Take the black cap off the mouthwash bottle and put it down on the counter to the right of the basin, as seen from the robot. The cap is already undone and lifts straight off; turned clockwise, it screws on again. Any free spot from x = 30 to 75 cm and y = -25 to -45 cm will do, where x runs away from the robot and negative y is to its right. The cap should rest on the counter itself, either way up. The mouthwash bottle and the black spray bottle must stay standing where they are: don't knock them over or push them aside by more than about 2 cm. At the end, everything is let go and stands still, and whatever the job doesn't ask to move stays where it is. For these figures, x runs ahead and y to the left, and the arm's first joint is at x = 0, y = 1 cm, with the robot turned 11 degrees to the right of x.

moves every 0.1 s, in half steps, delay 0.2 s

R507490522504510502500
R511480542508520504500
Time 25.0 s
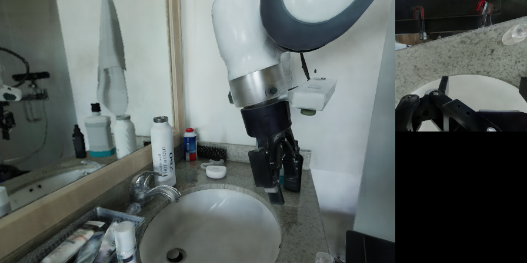C514 R537556342529595492440512421087e622449305

R518468568512528506500
R524456585516532508500
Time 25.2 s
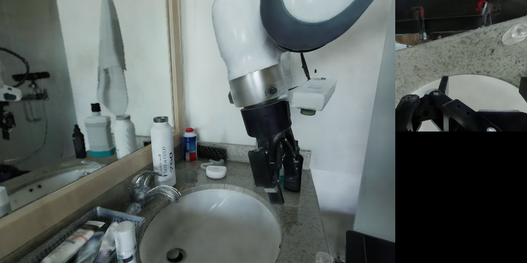C514 R538556342529595492439512422087e622449305

R524450591516532510500
R526448593516534510500
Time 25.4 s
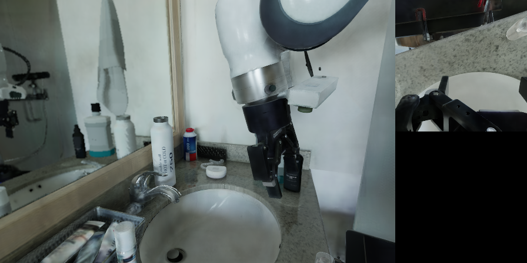C514 R539554346528596492434513426087e623449304

R526448591516534510500
R526450589516534508500
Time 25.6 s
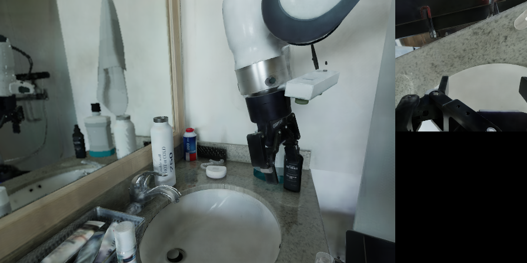C514 R540551353525596493428514432087e624449303

R526450589516534508500
R526450591518534508500
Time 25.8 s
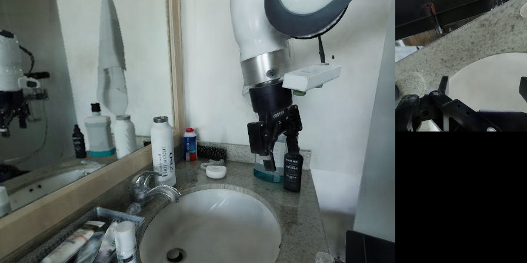C514 R542548359523597494422515439087e626450302

R524450591518532508500
R524450591518532508500
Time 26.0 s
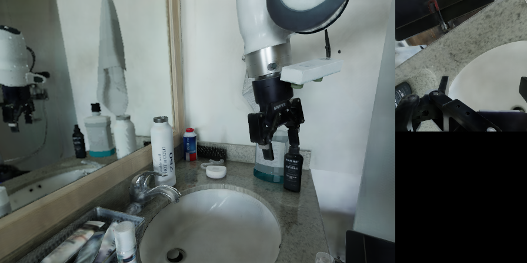C514 R544545366521598496417515446087e626450301

R524452593516534508500
R522454593516534508500
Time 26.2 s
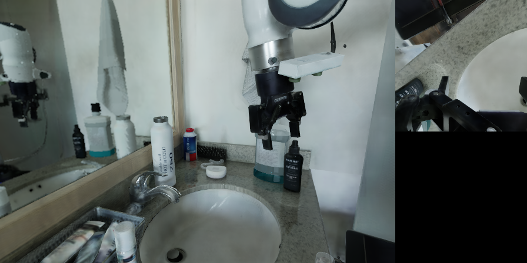C514 R546542372519598498413516453087e626450301

R524454595516534508500
R522454597516534508500
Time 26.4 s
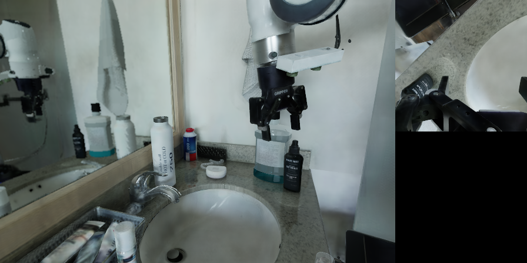C514 R548539378517599500409516461087e626450301

R520456596516532506500
R520458598516532506500
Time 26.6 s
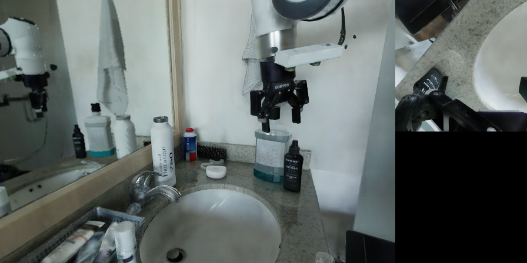C514 R550536384515599502406515469087e626450300

R521462602516534506500
R521464602514534506500
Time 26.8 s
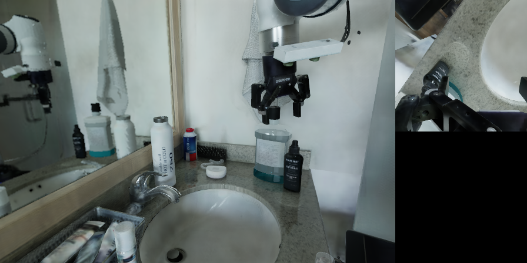C514 R552533390513599505404514477087e625450301

R521464604514534506500
R521464606514534506500
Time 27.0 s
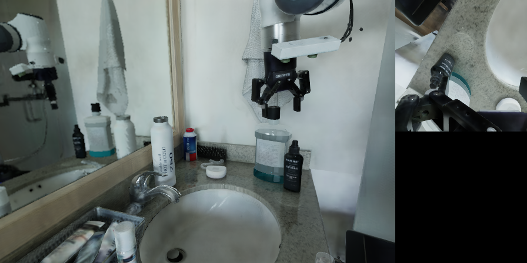C514 R554530397512599507402513485087e624450301

R521466604516532506500
R523468605516534506500
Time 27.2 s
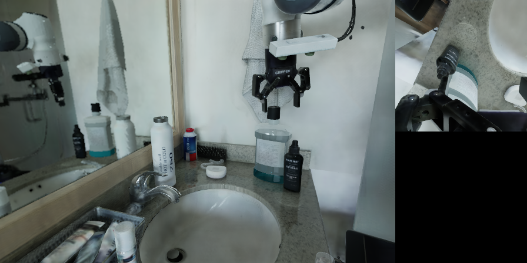C514 R556528403511599509401512494087e623449303

R523470605516534506500
R523472603514532506500
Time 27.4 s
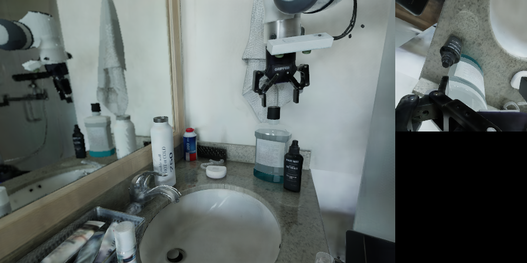C514 R557526410510599512401510502087e621449305

R516478578510524504500
R514484572510524504500
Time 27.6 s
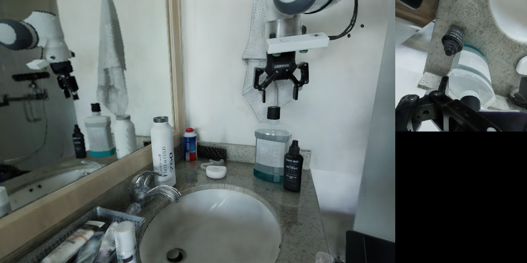C514 R559524416509598515401508510087e620449307

R512486566510524504500
R512488564512522502500
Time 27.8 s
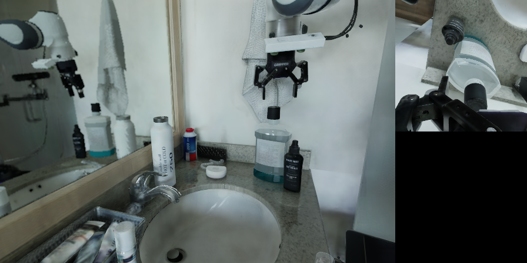C514 R561523422509598516402506516087e619448309

R513488560510520502500
R511490550508518502500
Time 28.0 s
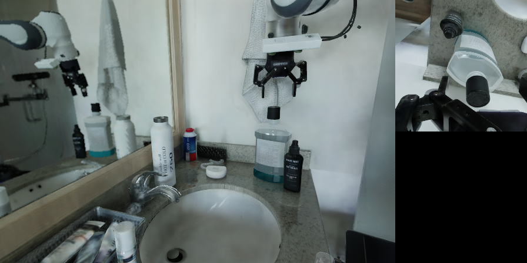C514 R561522425509598518403505522087e618448310

R509492544508516502500
R509492540508514502500
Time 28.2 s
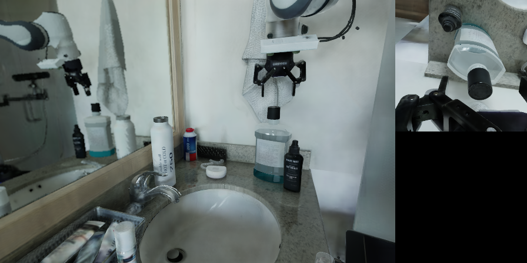C514 R562522428509598519404504526087e617448311

R509492538508512502500
R509494536508512502500
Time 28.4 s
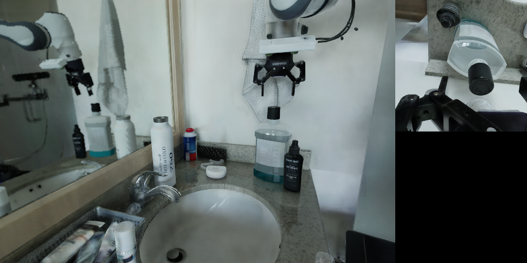C514 R563522430509598520405503530087e616448312

R509494536508512502500
R509494534506512500500
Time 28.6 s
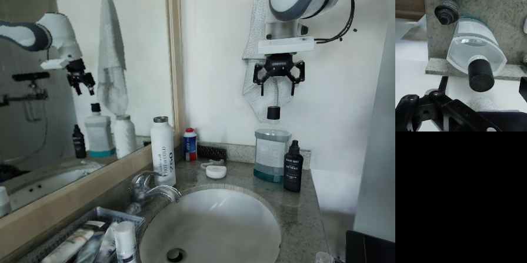C514 R563521432509597521405502532087e616448313

R507494528506508500500
R505494524504506500500
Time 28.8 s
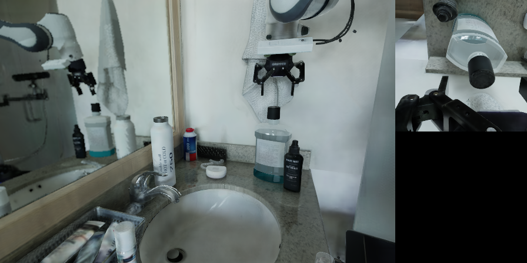C514 R563521433509597522406501535087e616448313

R504494520
R504492518
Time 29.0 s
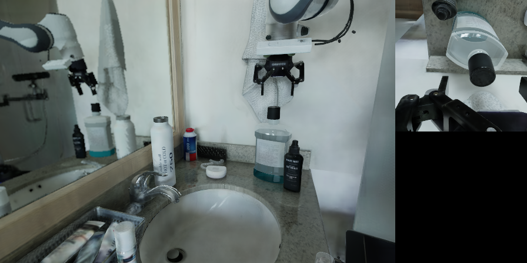C514 R564521434509597522407500536087e615448314

R504492518
R504494516
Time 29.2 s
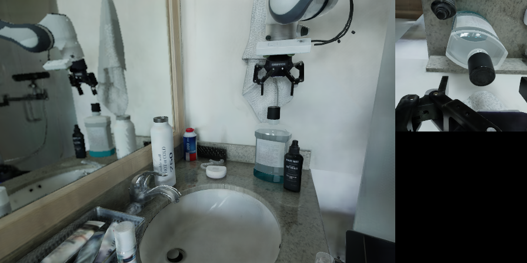C514 R564522435509597523407500537087e615448314

R502496514
R502498510
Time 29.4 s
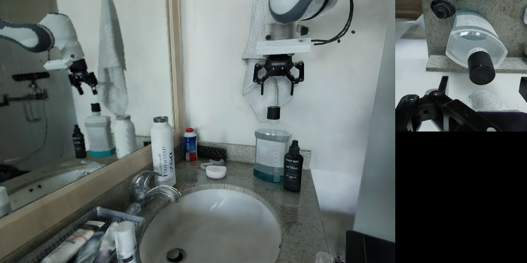C514 R564521435509597523407500537087e615448314

R500498506
hold
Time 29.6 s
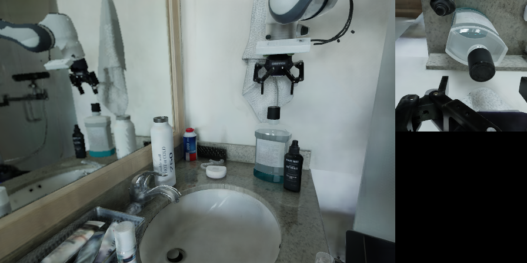C514 R564521436509597523407500537087e615448314

hold
hold
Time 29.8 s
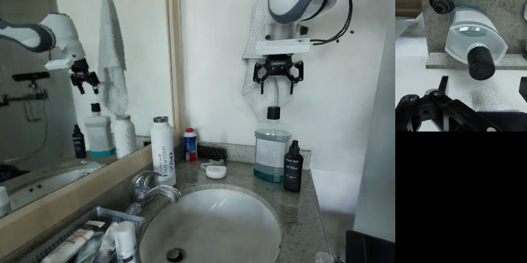C514 R564521437510597524407500538087e615448315

hold
R498518500
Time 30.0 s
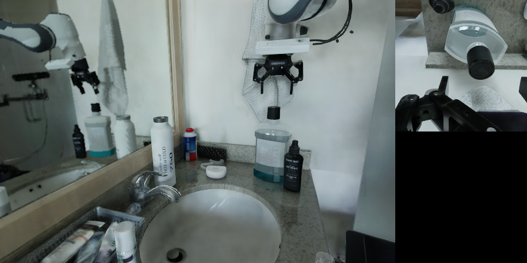C514 R564521437510597524407500538087e615448315

R494536500
R496558506500500500480
R500574508500500500480
R504574508500500500484
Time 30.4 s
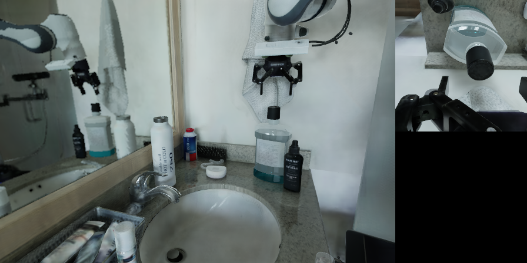C514 R564522438510597524407500538085e614448316

R506566508500500500495
R508548504
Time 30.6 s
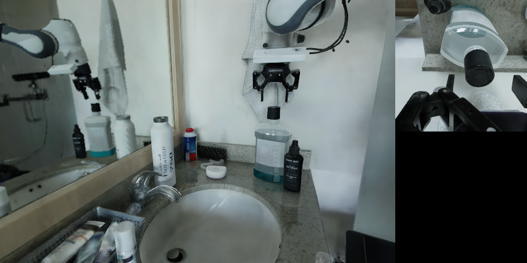C514 R563527439510597524407500538070e613448317

R506534500
R506522498
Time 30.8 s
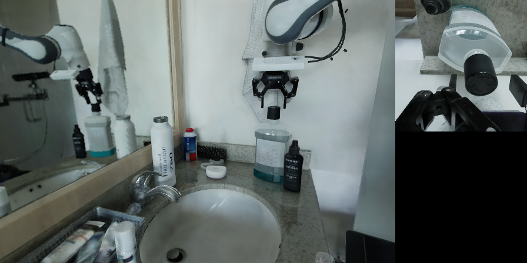C514 R563532440510597524407500538068e612448319

R506514496
R504510494
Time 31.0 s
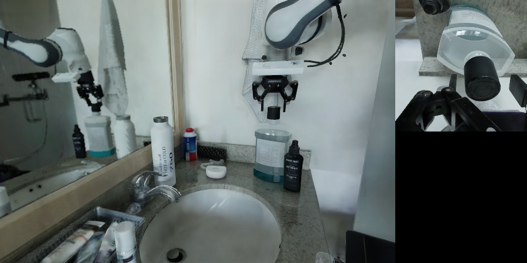C514 R564535440510597524407500538068e612448320

R504508494
R504508492500498500460
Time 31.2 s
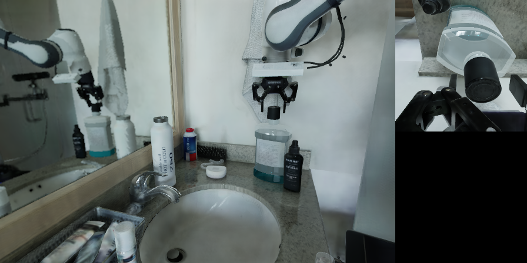C514 R564535441510597524407500538068e612448320

R504506492500498500460
R504506492500500500460
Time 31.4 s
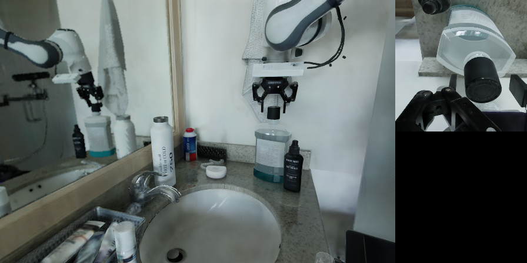C514 R564535441510597524407500538066e612448320

R504504494500500500460
R504502494500500500460
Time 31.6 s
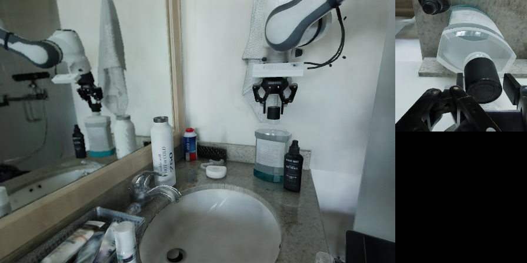C514 R564536440510597524407500538049e612448320

R502502494500500500460
R502502494500500500460
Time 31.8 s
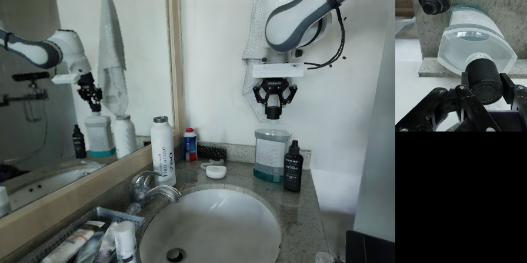C514 R564536440510597524407500538043e612448320

R502502494
R502502494
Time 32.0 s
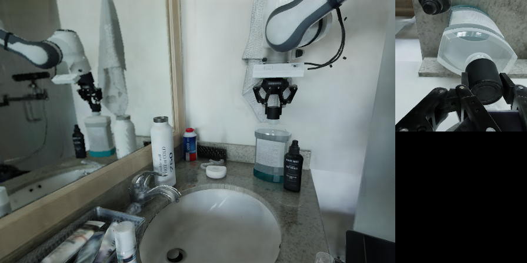C514 R564536440510597524407500538043e612448320

R502502496
R502502496
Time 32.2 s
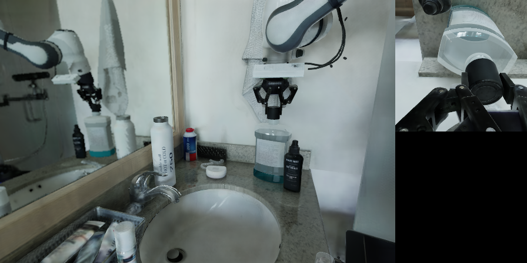C514 R564536440510597524407500537043e612448320

R502498498
R502492498
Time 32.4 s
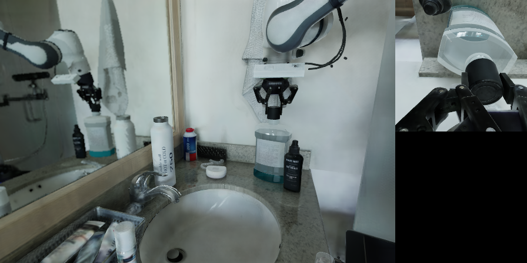C514 R564536440510597524407500538043e612448319

R500484498
R500474498
R500462498
R500452498
R500442498
R498436500
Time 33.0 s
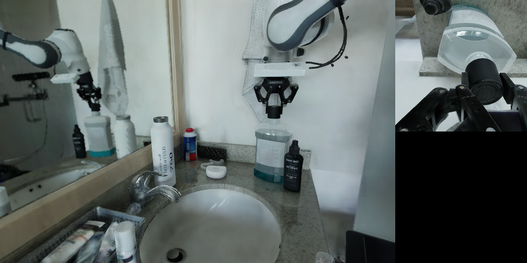C514 R564535440510596525407500538043e613448319

R496432500
R494430500
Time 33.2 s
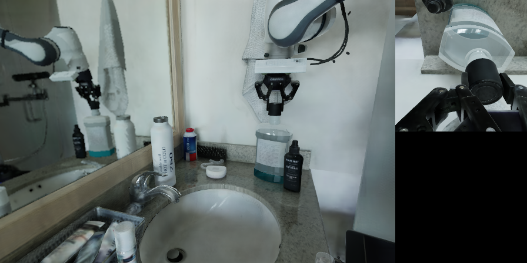C514 R565532440510596525408500538043e613448318

R492444500
R492460500
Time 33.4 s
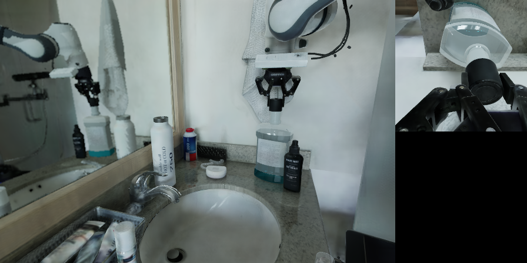C514 R565528440510596525408499539043e614448317

R490474500496496500490
R490482500496496500490
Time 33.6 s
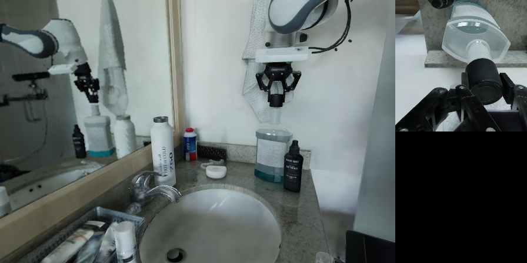C514 R565524440510596525408499539043e614448316

R490484500496494500490
R488486502496496500490
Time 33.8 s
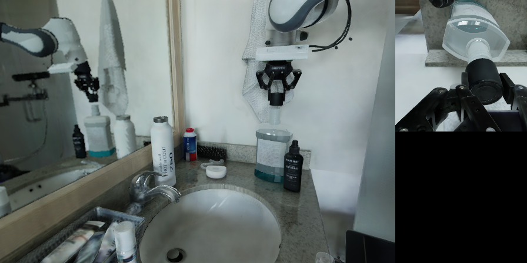C514 R566524440510596525408500539043e614448316

R490492502
R490498502
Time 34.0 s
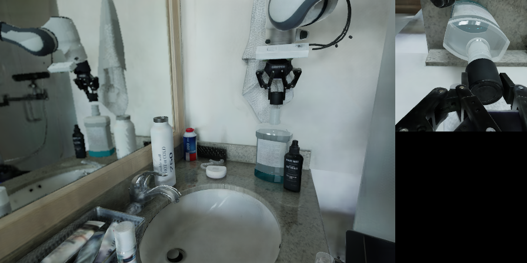C514 R565523439511596525408500538043e614448316

R494504504
R496506504
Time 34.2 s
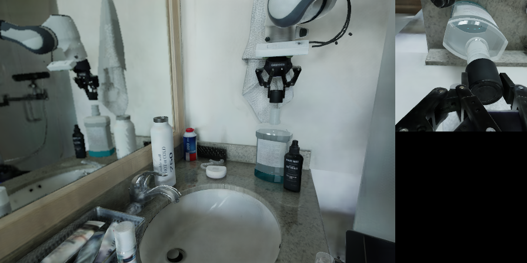C514 R565521439510596525407500538043e614448316

R498504502
hold
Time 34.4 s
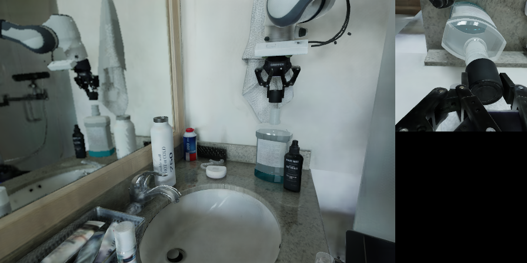C514 R564521439510597524407500537043e614448317

hold
hold
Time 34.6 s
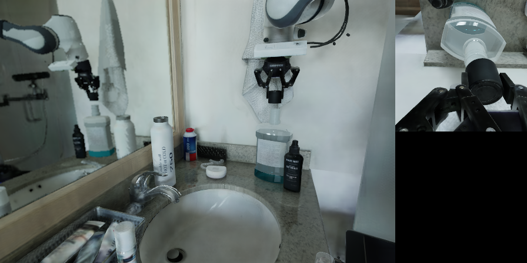C514 R564522440510597524407501537043e613448318

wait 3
R476500497500510500490
R450500493500520500490
R424504496500528500490
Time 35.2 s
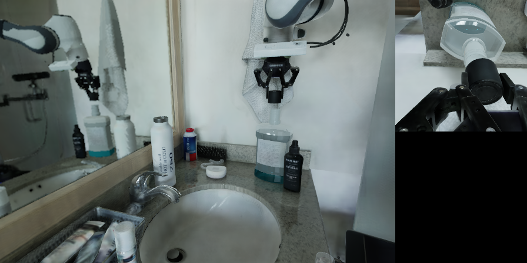C514 R564522440510597524407500538043e613448318

R406508502500532500490
R400512508500534500490
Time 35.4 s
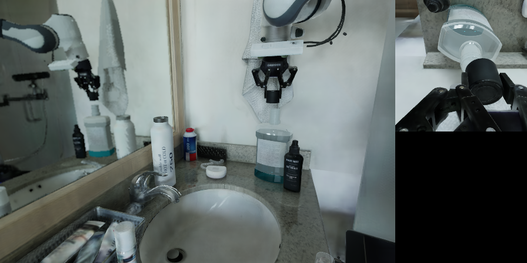C514 R561522439511597523409500541043e612448318

R424512514500528498490
R429520526502530498490
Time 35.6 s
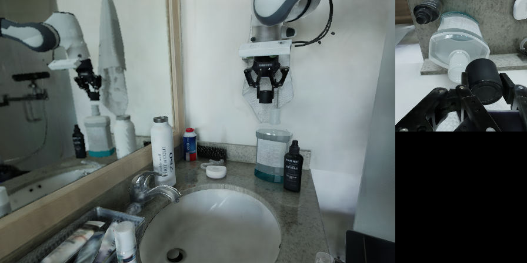C514 R554522437512597522412500547043e610449321

R431528536502532498490
R425536542502534496490
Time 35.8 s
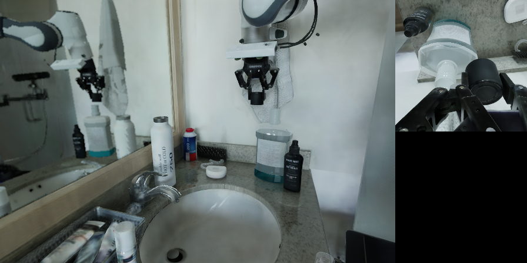C514 R547523437512597521415500553043e607449324

R441530537502526496490
R453544547504526494490
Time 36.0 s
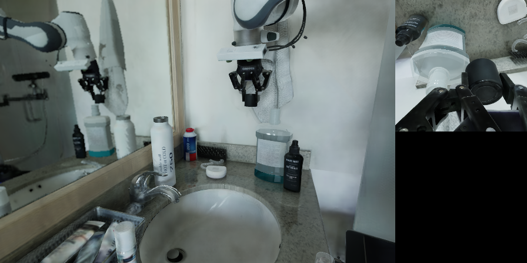C514 R542525439513597519419499559043e604450328

R465554553504530494490
R469566559506534494490
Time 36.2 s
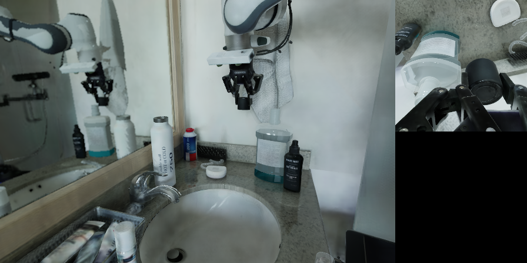C514 R537528440514597518423500563043e600452333

R477554551506526494490
R483562550506526494490
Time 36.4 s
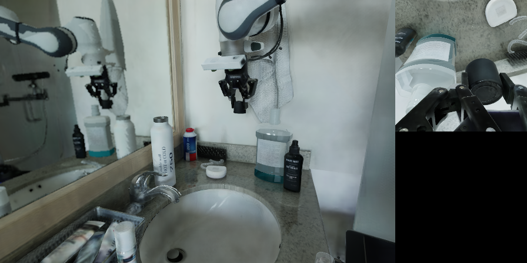C514 R534532443515597516427500568043e597453337

R489568548506528496490
R493578552506532496490
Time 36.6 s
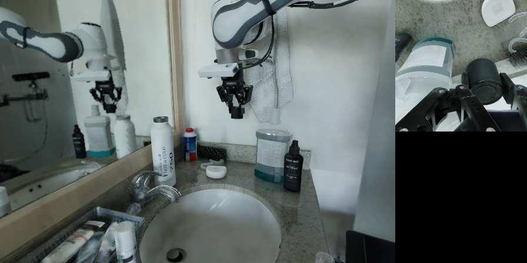C514 R533537446517597515432501573043e594456341

R495564546508526496490
R495570546508526496490
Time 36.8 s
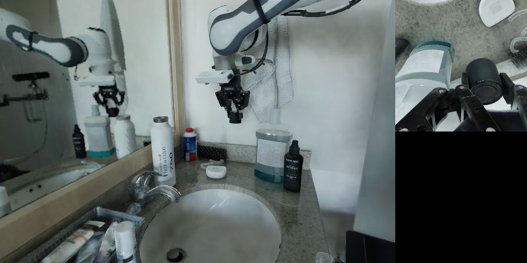C514 R532542448519597513437502577043e592458344

R495576544510526496490
R497586544510530498490
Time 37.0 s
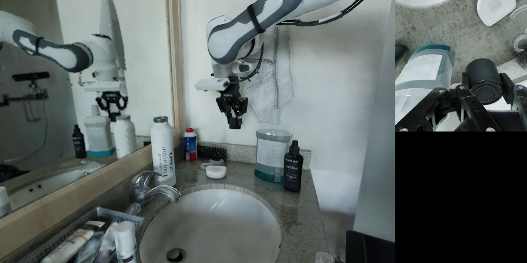C514 R532547450520597511442503581043e590460348

R497570540510524498490
R499574538510524498490
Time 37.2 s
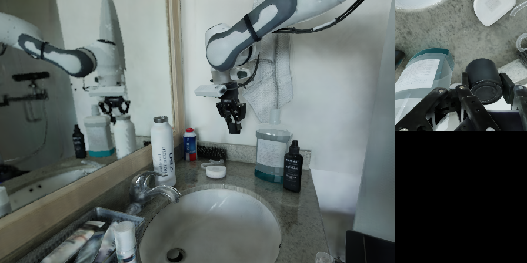C514 R532553451521597509447503585043e588462351

R499578534510526498490
R499586534508530498490
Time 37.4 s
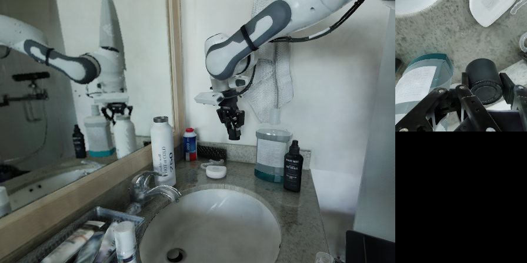C514 R532559453522597508453503588043e587464353

R497572528508524498490
R495576528508528498490
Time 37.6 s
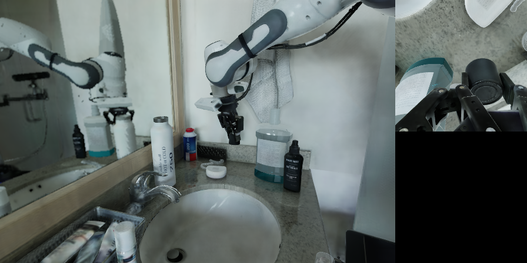C514 R533564454523597507458503591043e585466355

R495580526508532498490
R493576522508532500490
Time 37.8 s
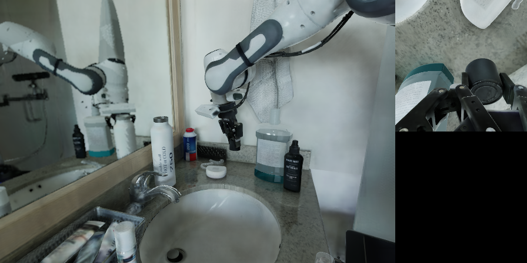C514 R534570455524597506464503593043e584469358

R492582520508532500490
R490584518508532500490
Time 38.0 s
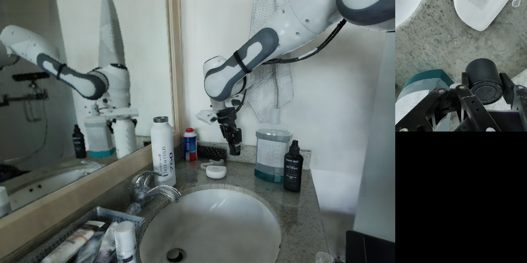C514 R534576456525597504471503596043e582471360

R490576518506522500490
R490566516506514502490
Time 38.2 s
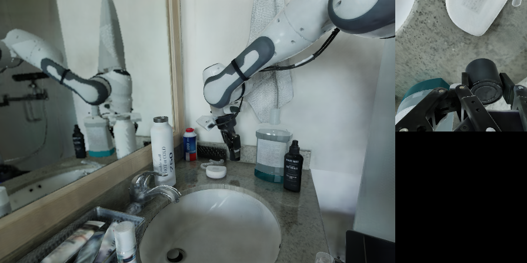C514 R534581457526597503478503598043e580474362

R490548516506508502490
R492534514508506502490
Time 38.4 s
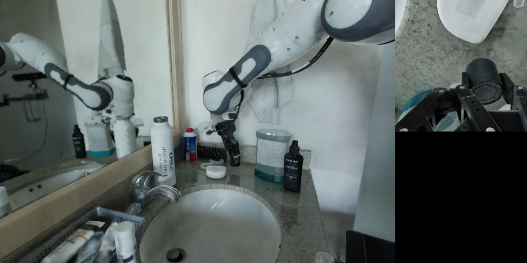C514 R534587457526597501483503599043e579476364

R492522512508504502490
R492514512508504502490
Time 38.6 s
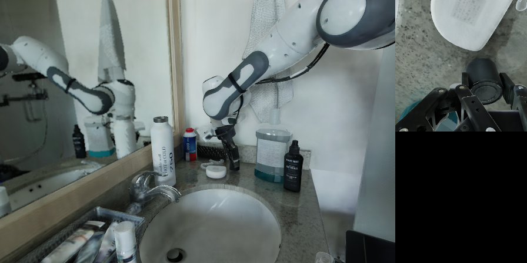C514 R534591457526597501484503599043e578478365

R492510510506504500490
R494508508506502500490
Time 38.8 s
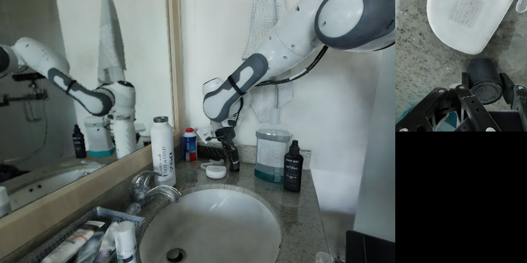C514 R534592458526597501485503599043e578479366

R494506508506502500518
R494506508506502500518
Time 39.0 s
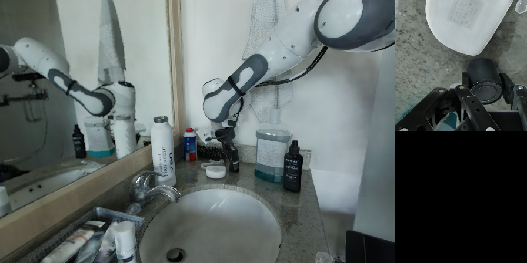C514 R534593458526597501485503599043e578479366

R494506508506502500518
R494506508506502500512
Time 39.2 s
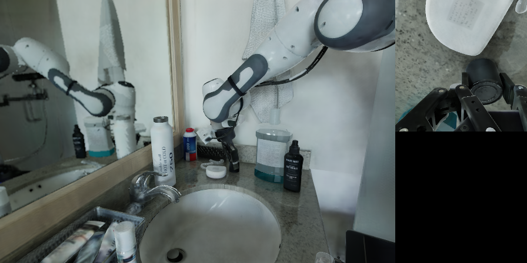C514 R534593458526597501485503599046e578479366

R496504506
R498502504
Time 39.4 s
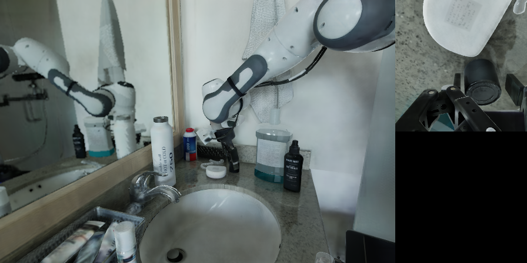C514 R533593458526597502485502599060e577479366

hold
hold
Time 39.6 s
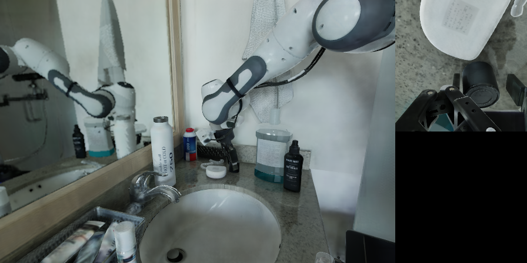C514 R533594459526597503486500599061e577479366

hold
hold
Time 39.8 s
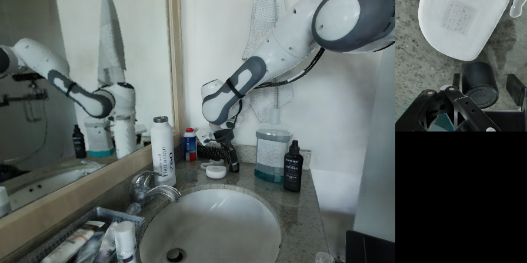C514 R533594459526597504486500599061e576480366

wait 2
R498476498500500500508
R496456498500500500508
R492420496500500500524
R492388490498500498518
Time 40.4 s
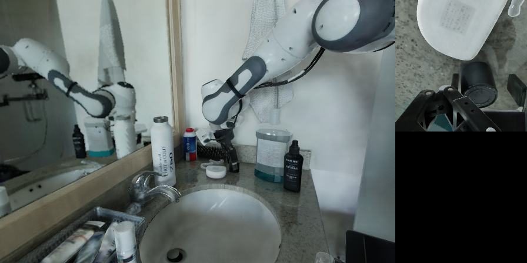C514 R532593459526597504486499599067e576479365

R492370484496500498515
R492364482496500498505
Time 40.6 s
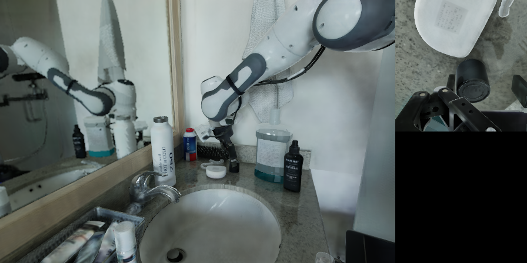C514 R531589461525597505486498599078e577478365

R496404480494498498500
R502446482494498500500
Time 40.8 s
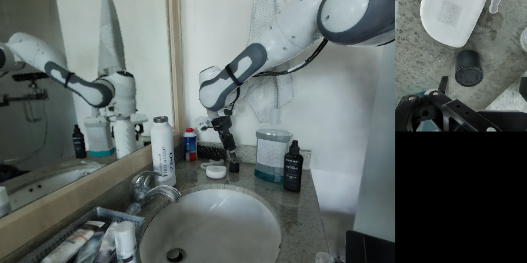C514 R530579461525597506487497599087e577476363

R506482482492498500500
R508498484492498498500
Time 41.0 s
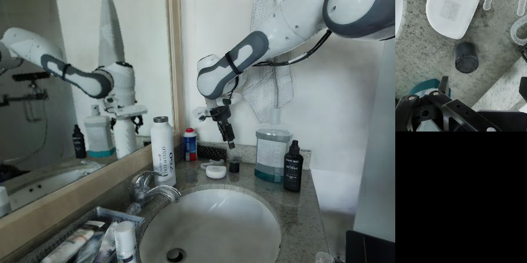C514 R529571461525597507487497599087e578474361

R508502484492498498500
R508500486492496498500
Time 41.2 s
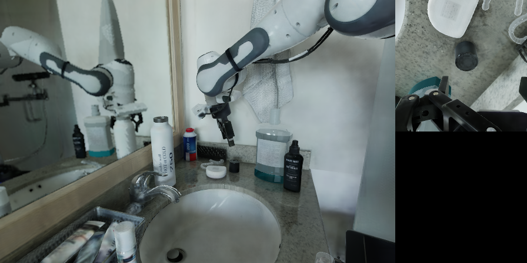C514 R529570460525597507487497599087e578474361

R506500488494498500500
R504498494
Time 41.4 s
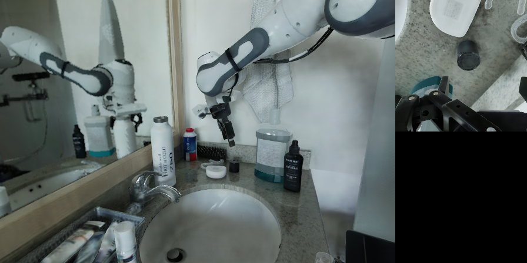C514 R529570460526597505487498599087e578474361

R502498496
R502496498
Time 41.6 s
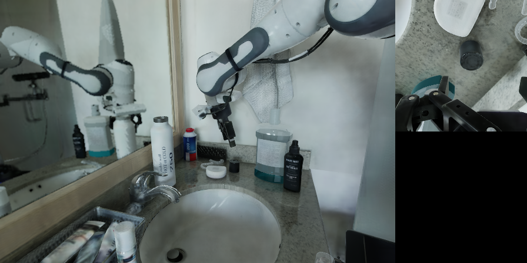C514 R529570459526597504486500599087e578474361

hold
hold
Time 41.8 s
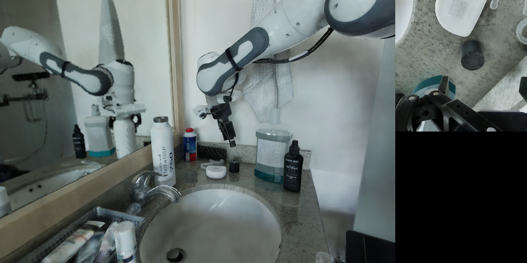C514 R530570459526597503486500599087e579474361

hold
hold
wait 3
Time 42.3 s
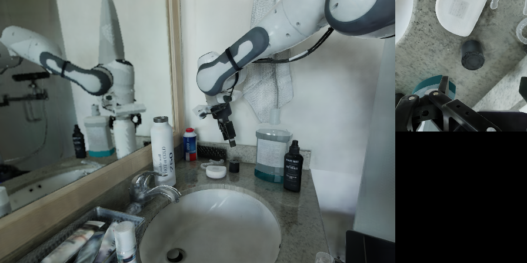C514 R530570458526597503486500599087e579473361

hold
hold
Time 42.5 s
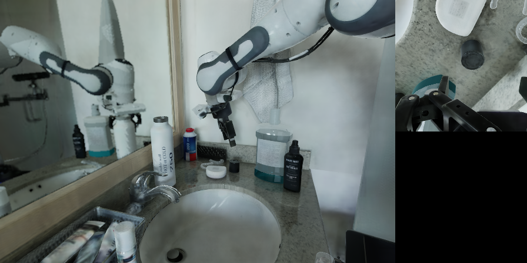C514 R530570458526597504486500599087e579473361

hold
hold
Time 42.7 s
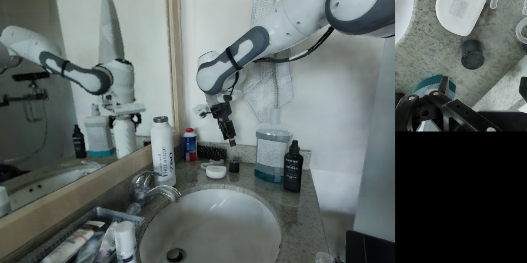C514 R530570458525597504486500599087e579473360

hold
hold
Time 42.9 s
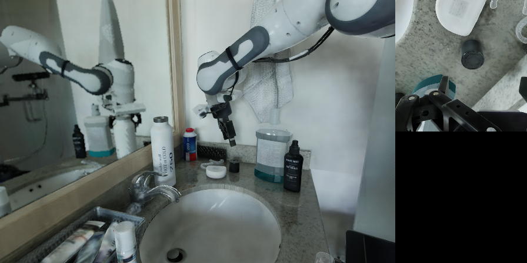C514 R530570459525597504486500599087e579473361

hold
hold
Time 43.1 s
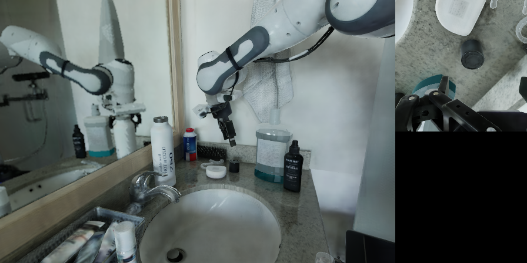C514 R530570459525597503486500599087e579473361

hold
hold
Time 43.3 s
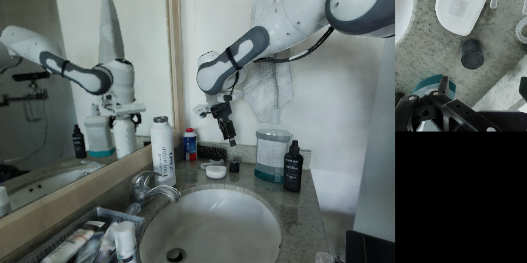C514 R530570459525597503486500599087e579473361

hold
hold
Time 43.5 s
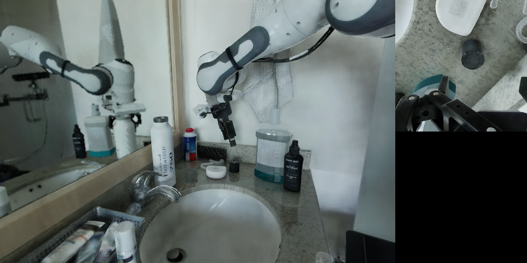C514 R530570458526597503486500599087e579473361

hold
hold
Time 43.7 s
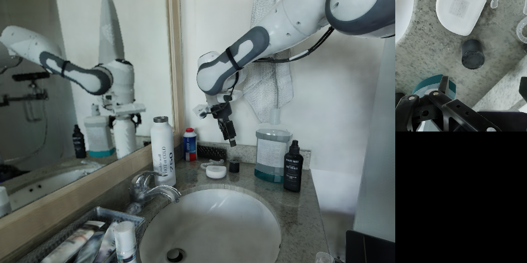C514 R530570458526597503486500599087e579473361

done
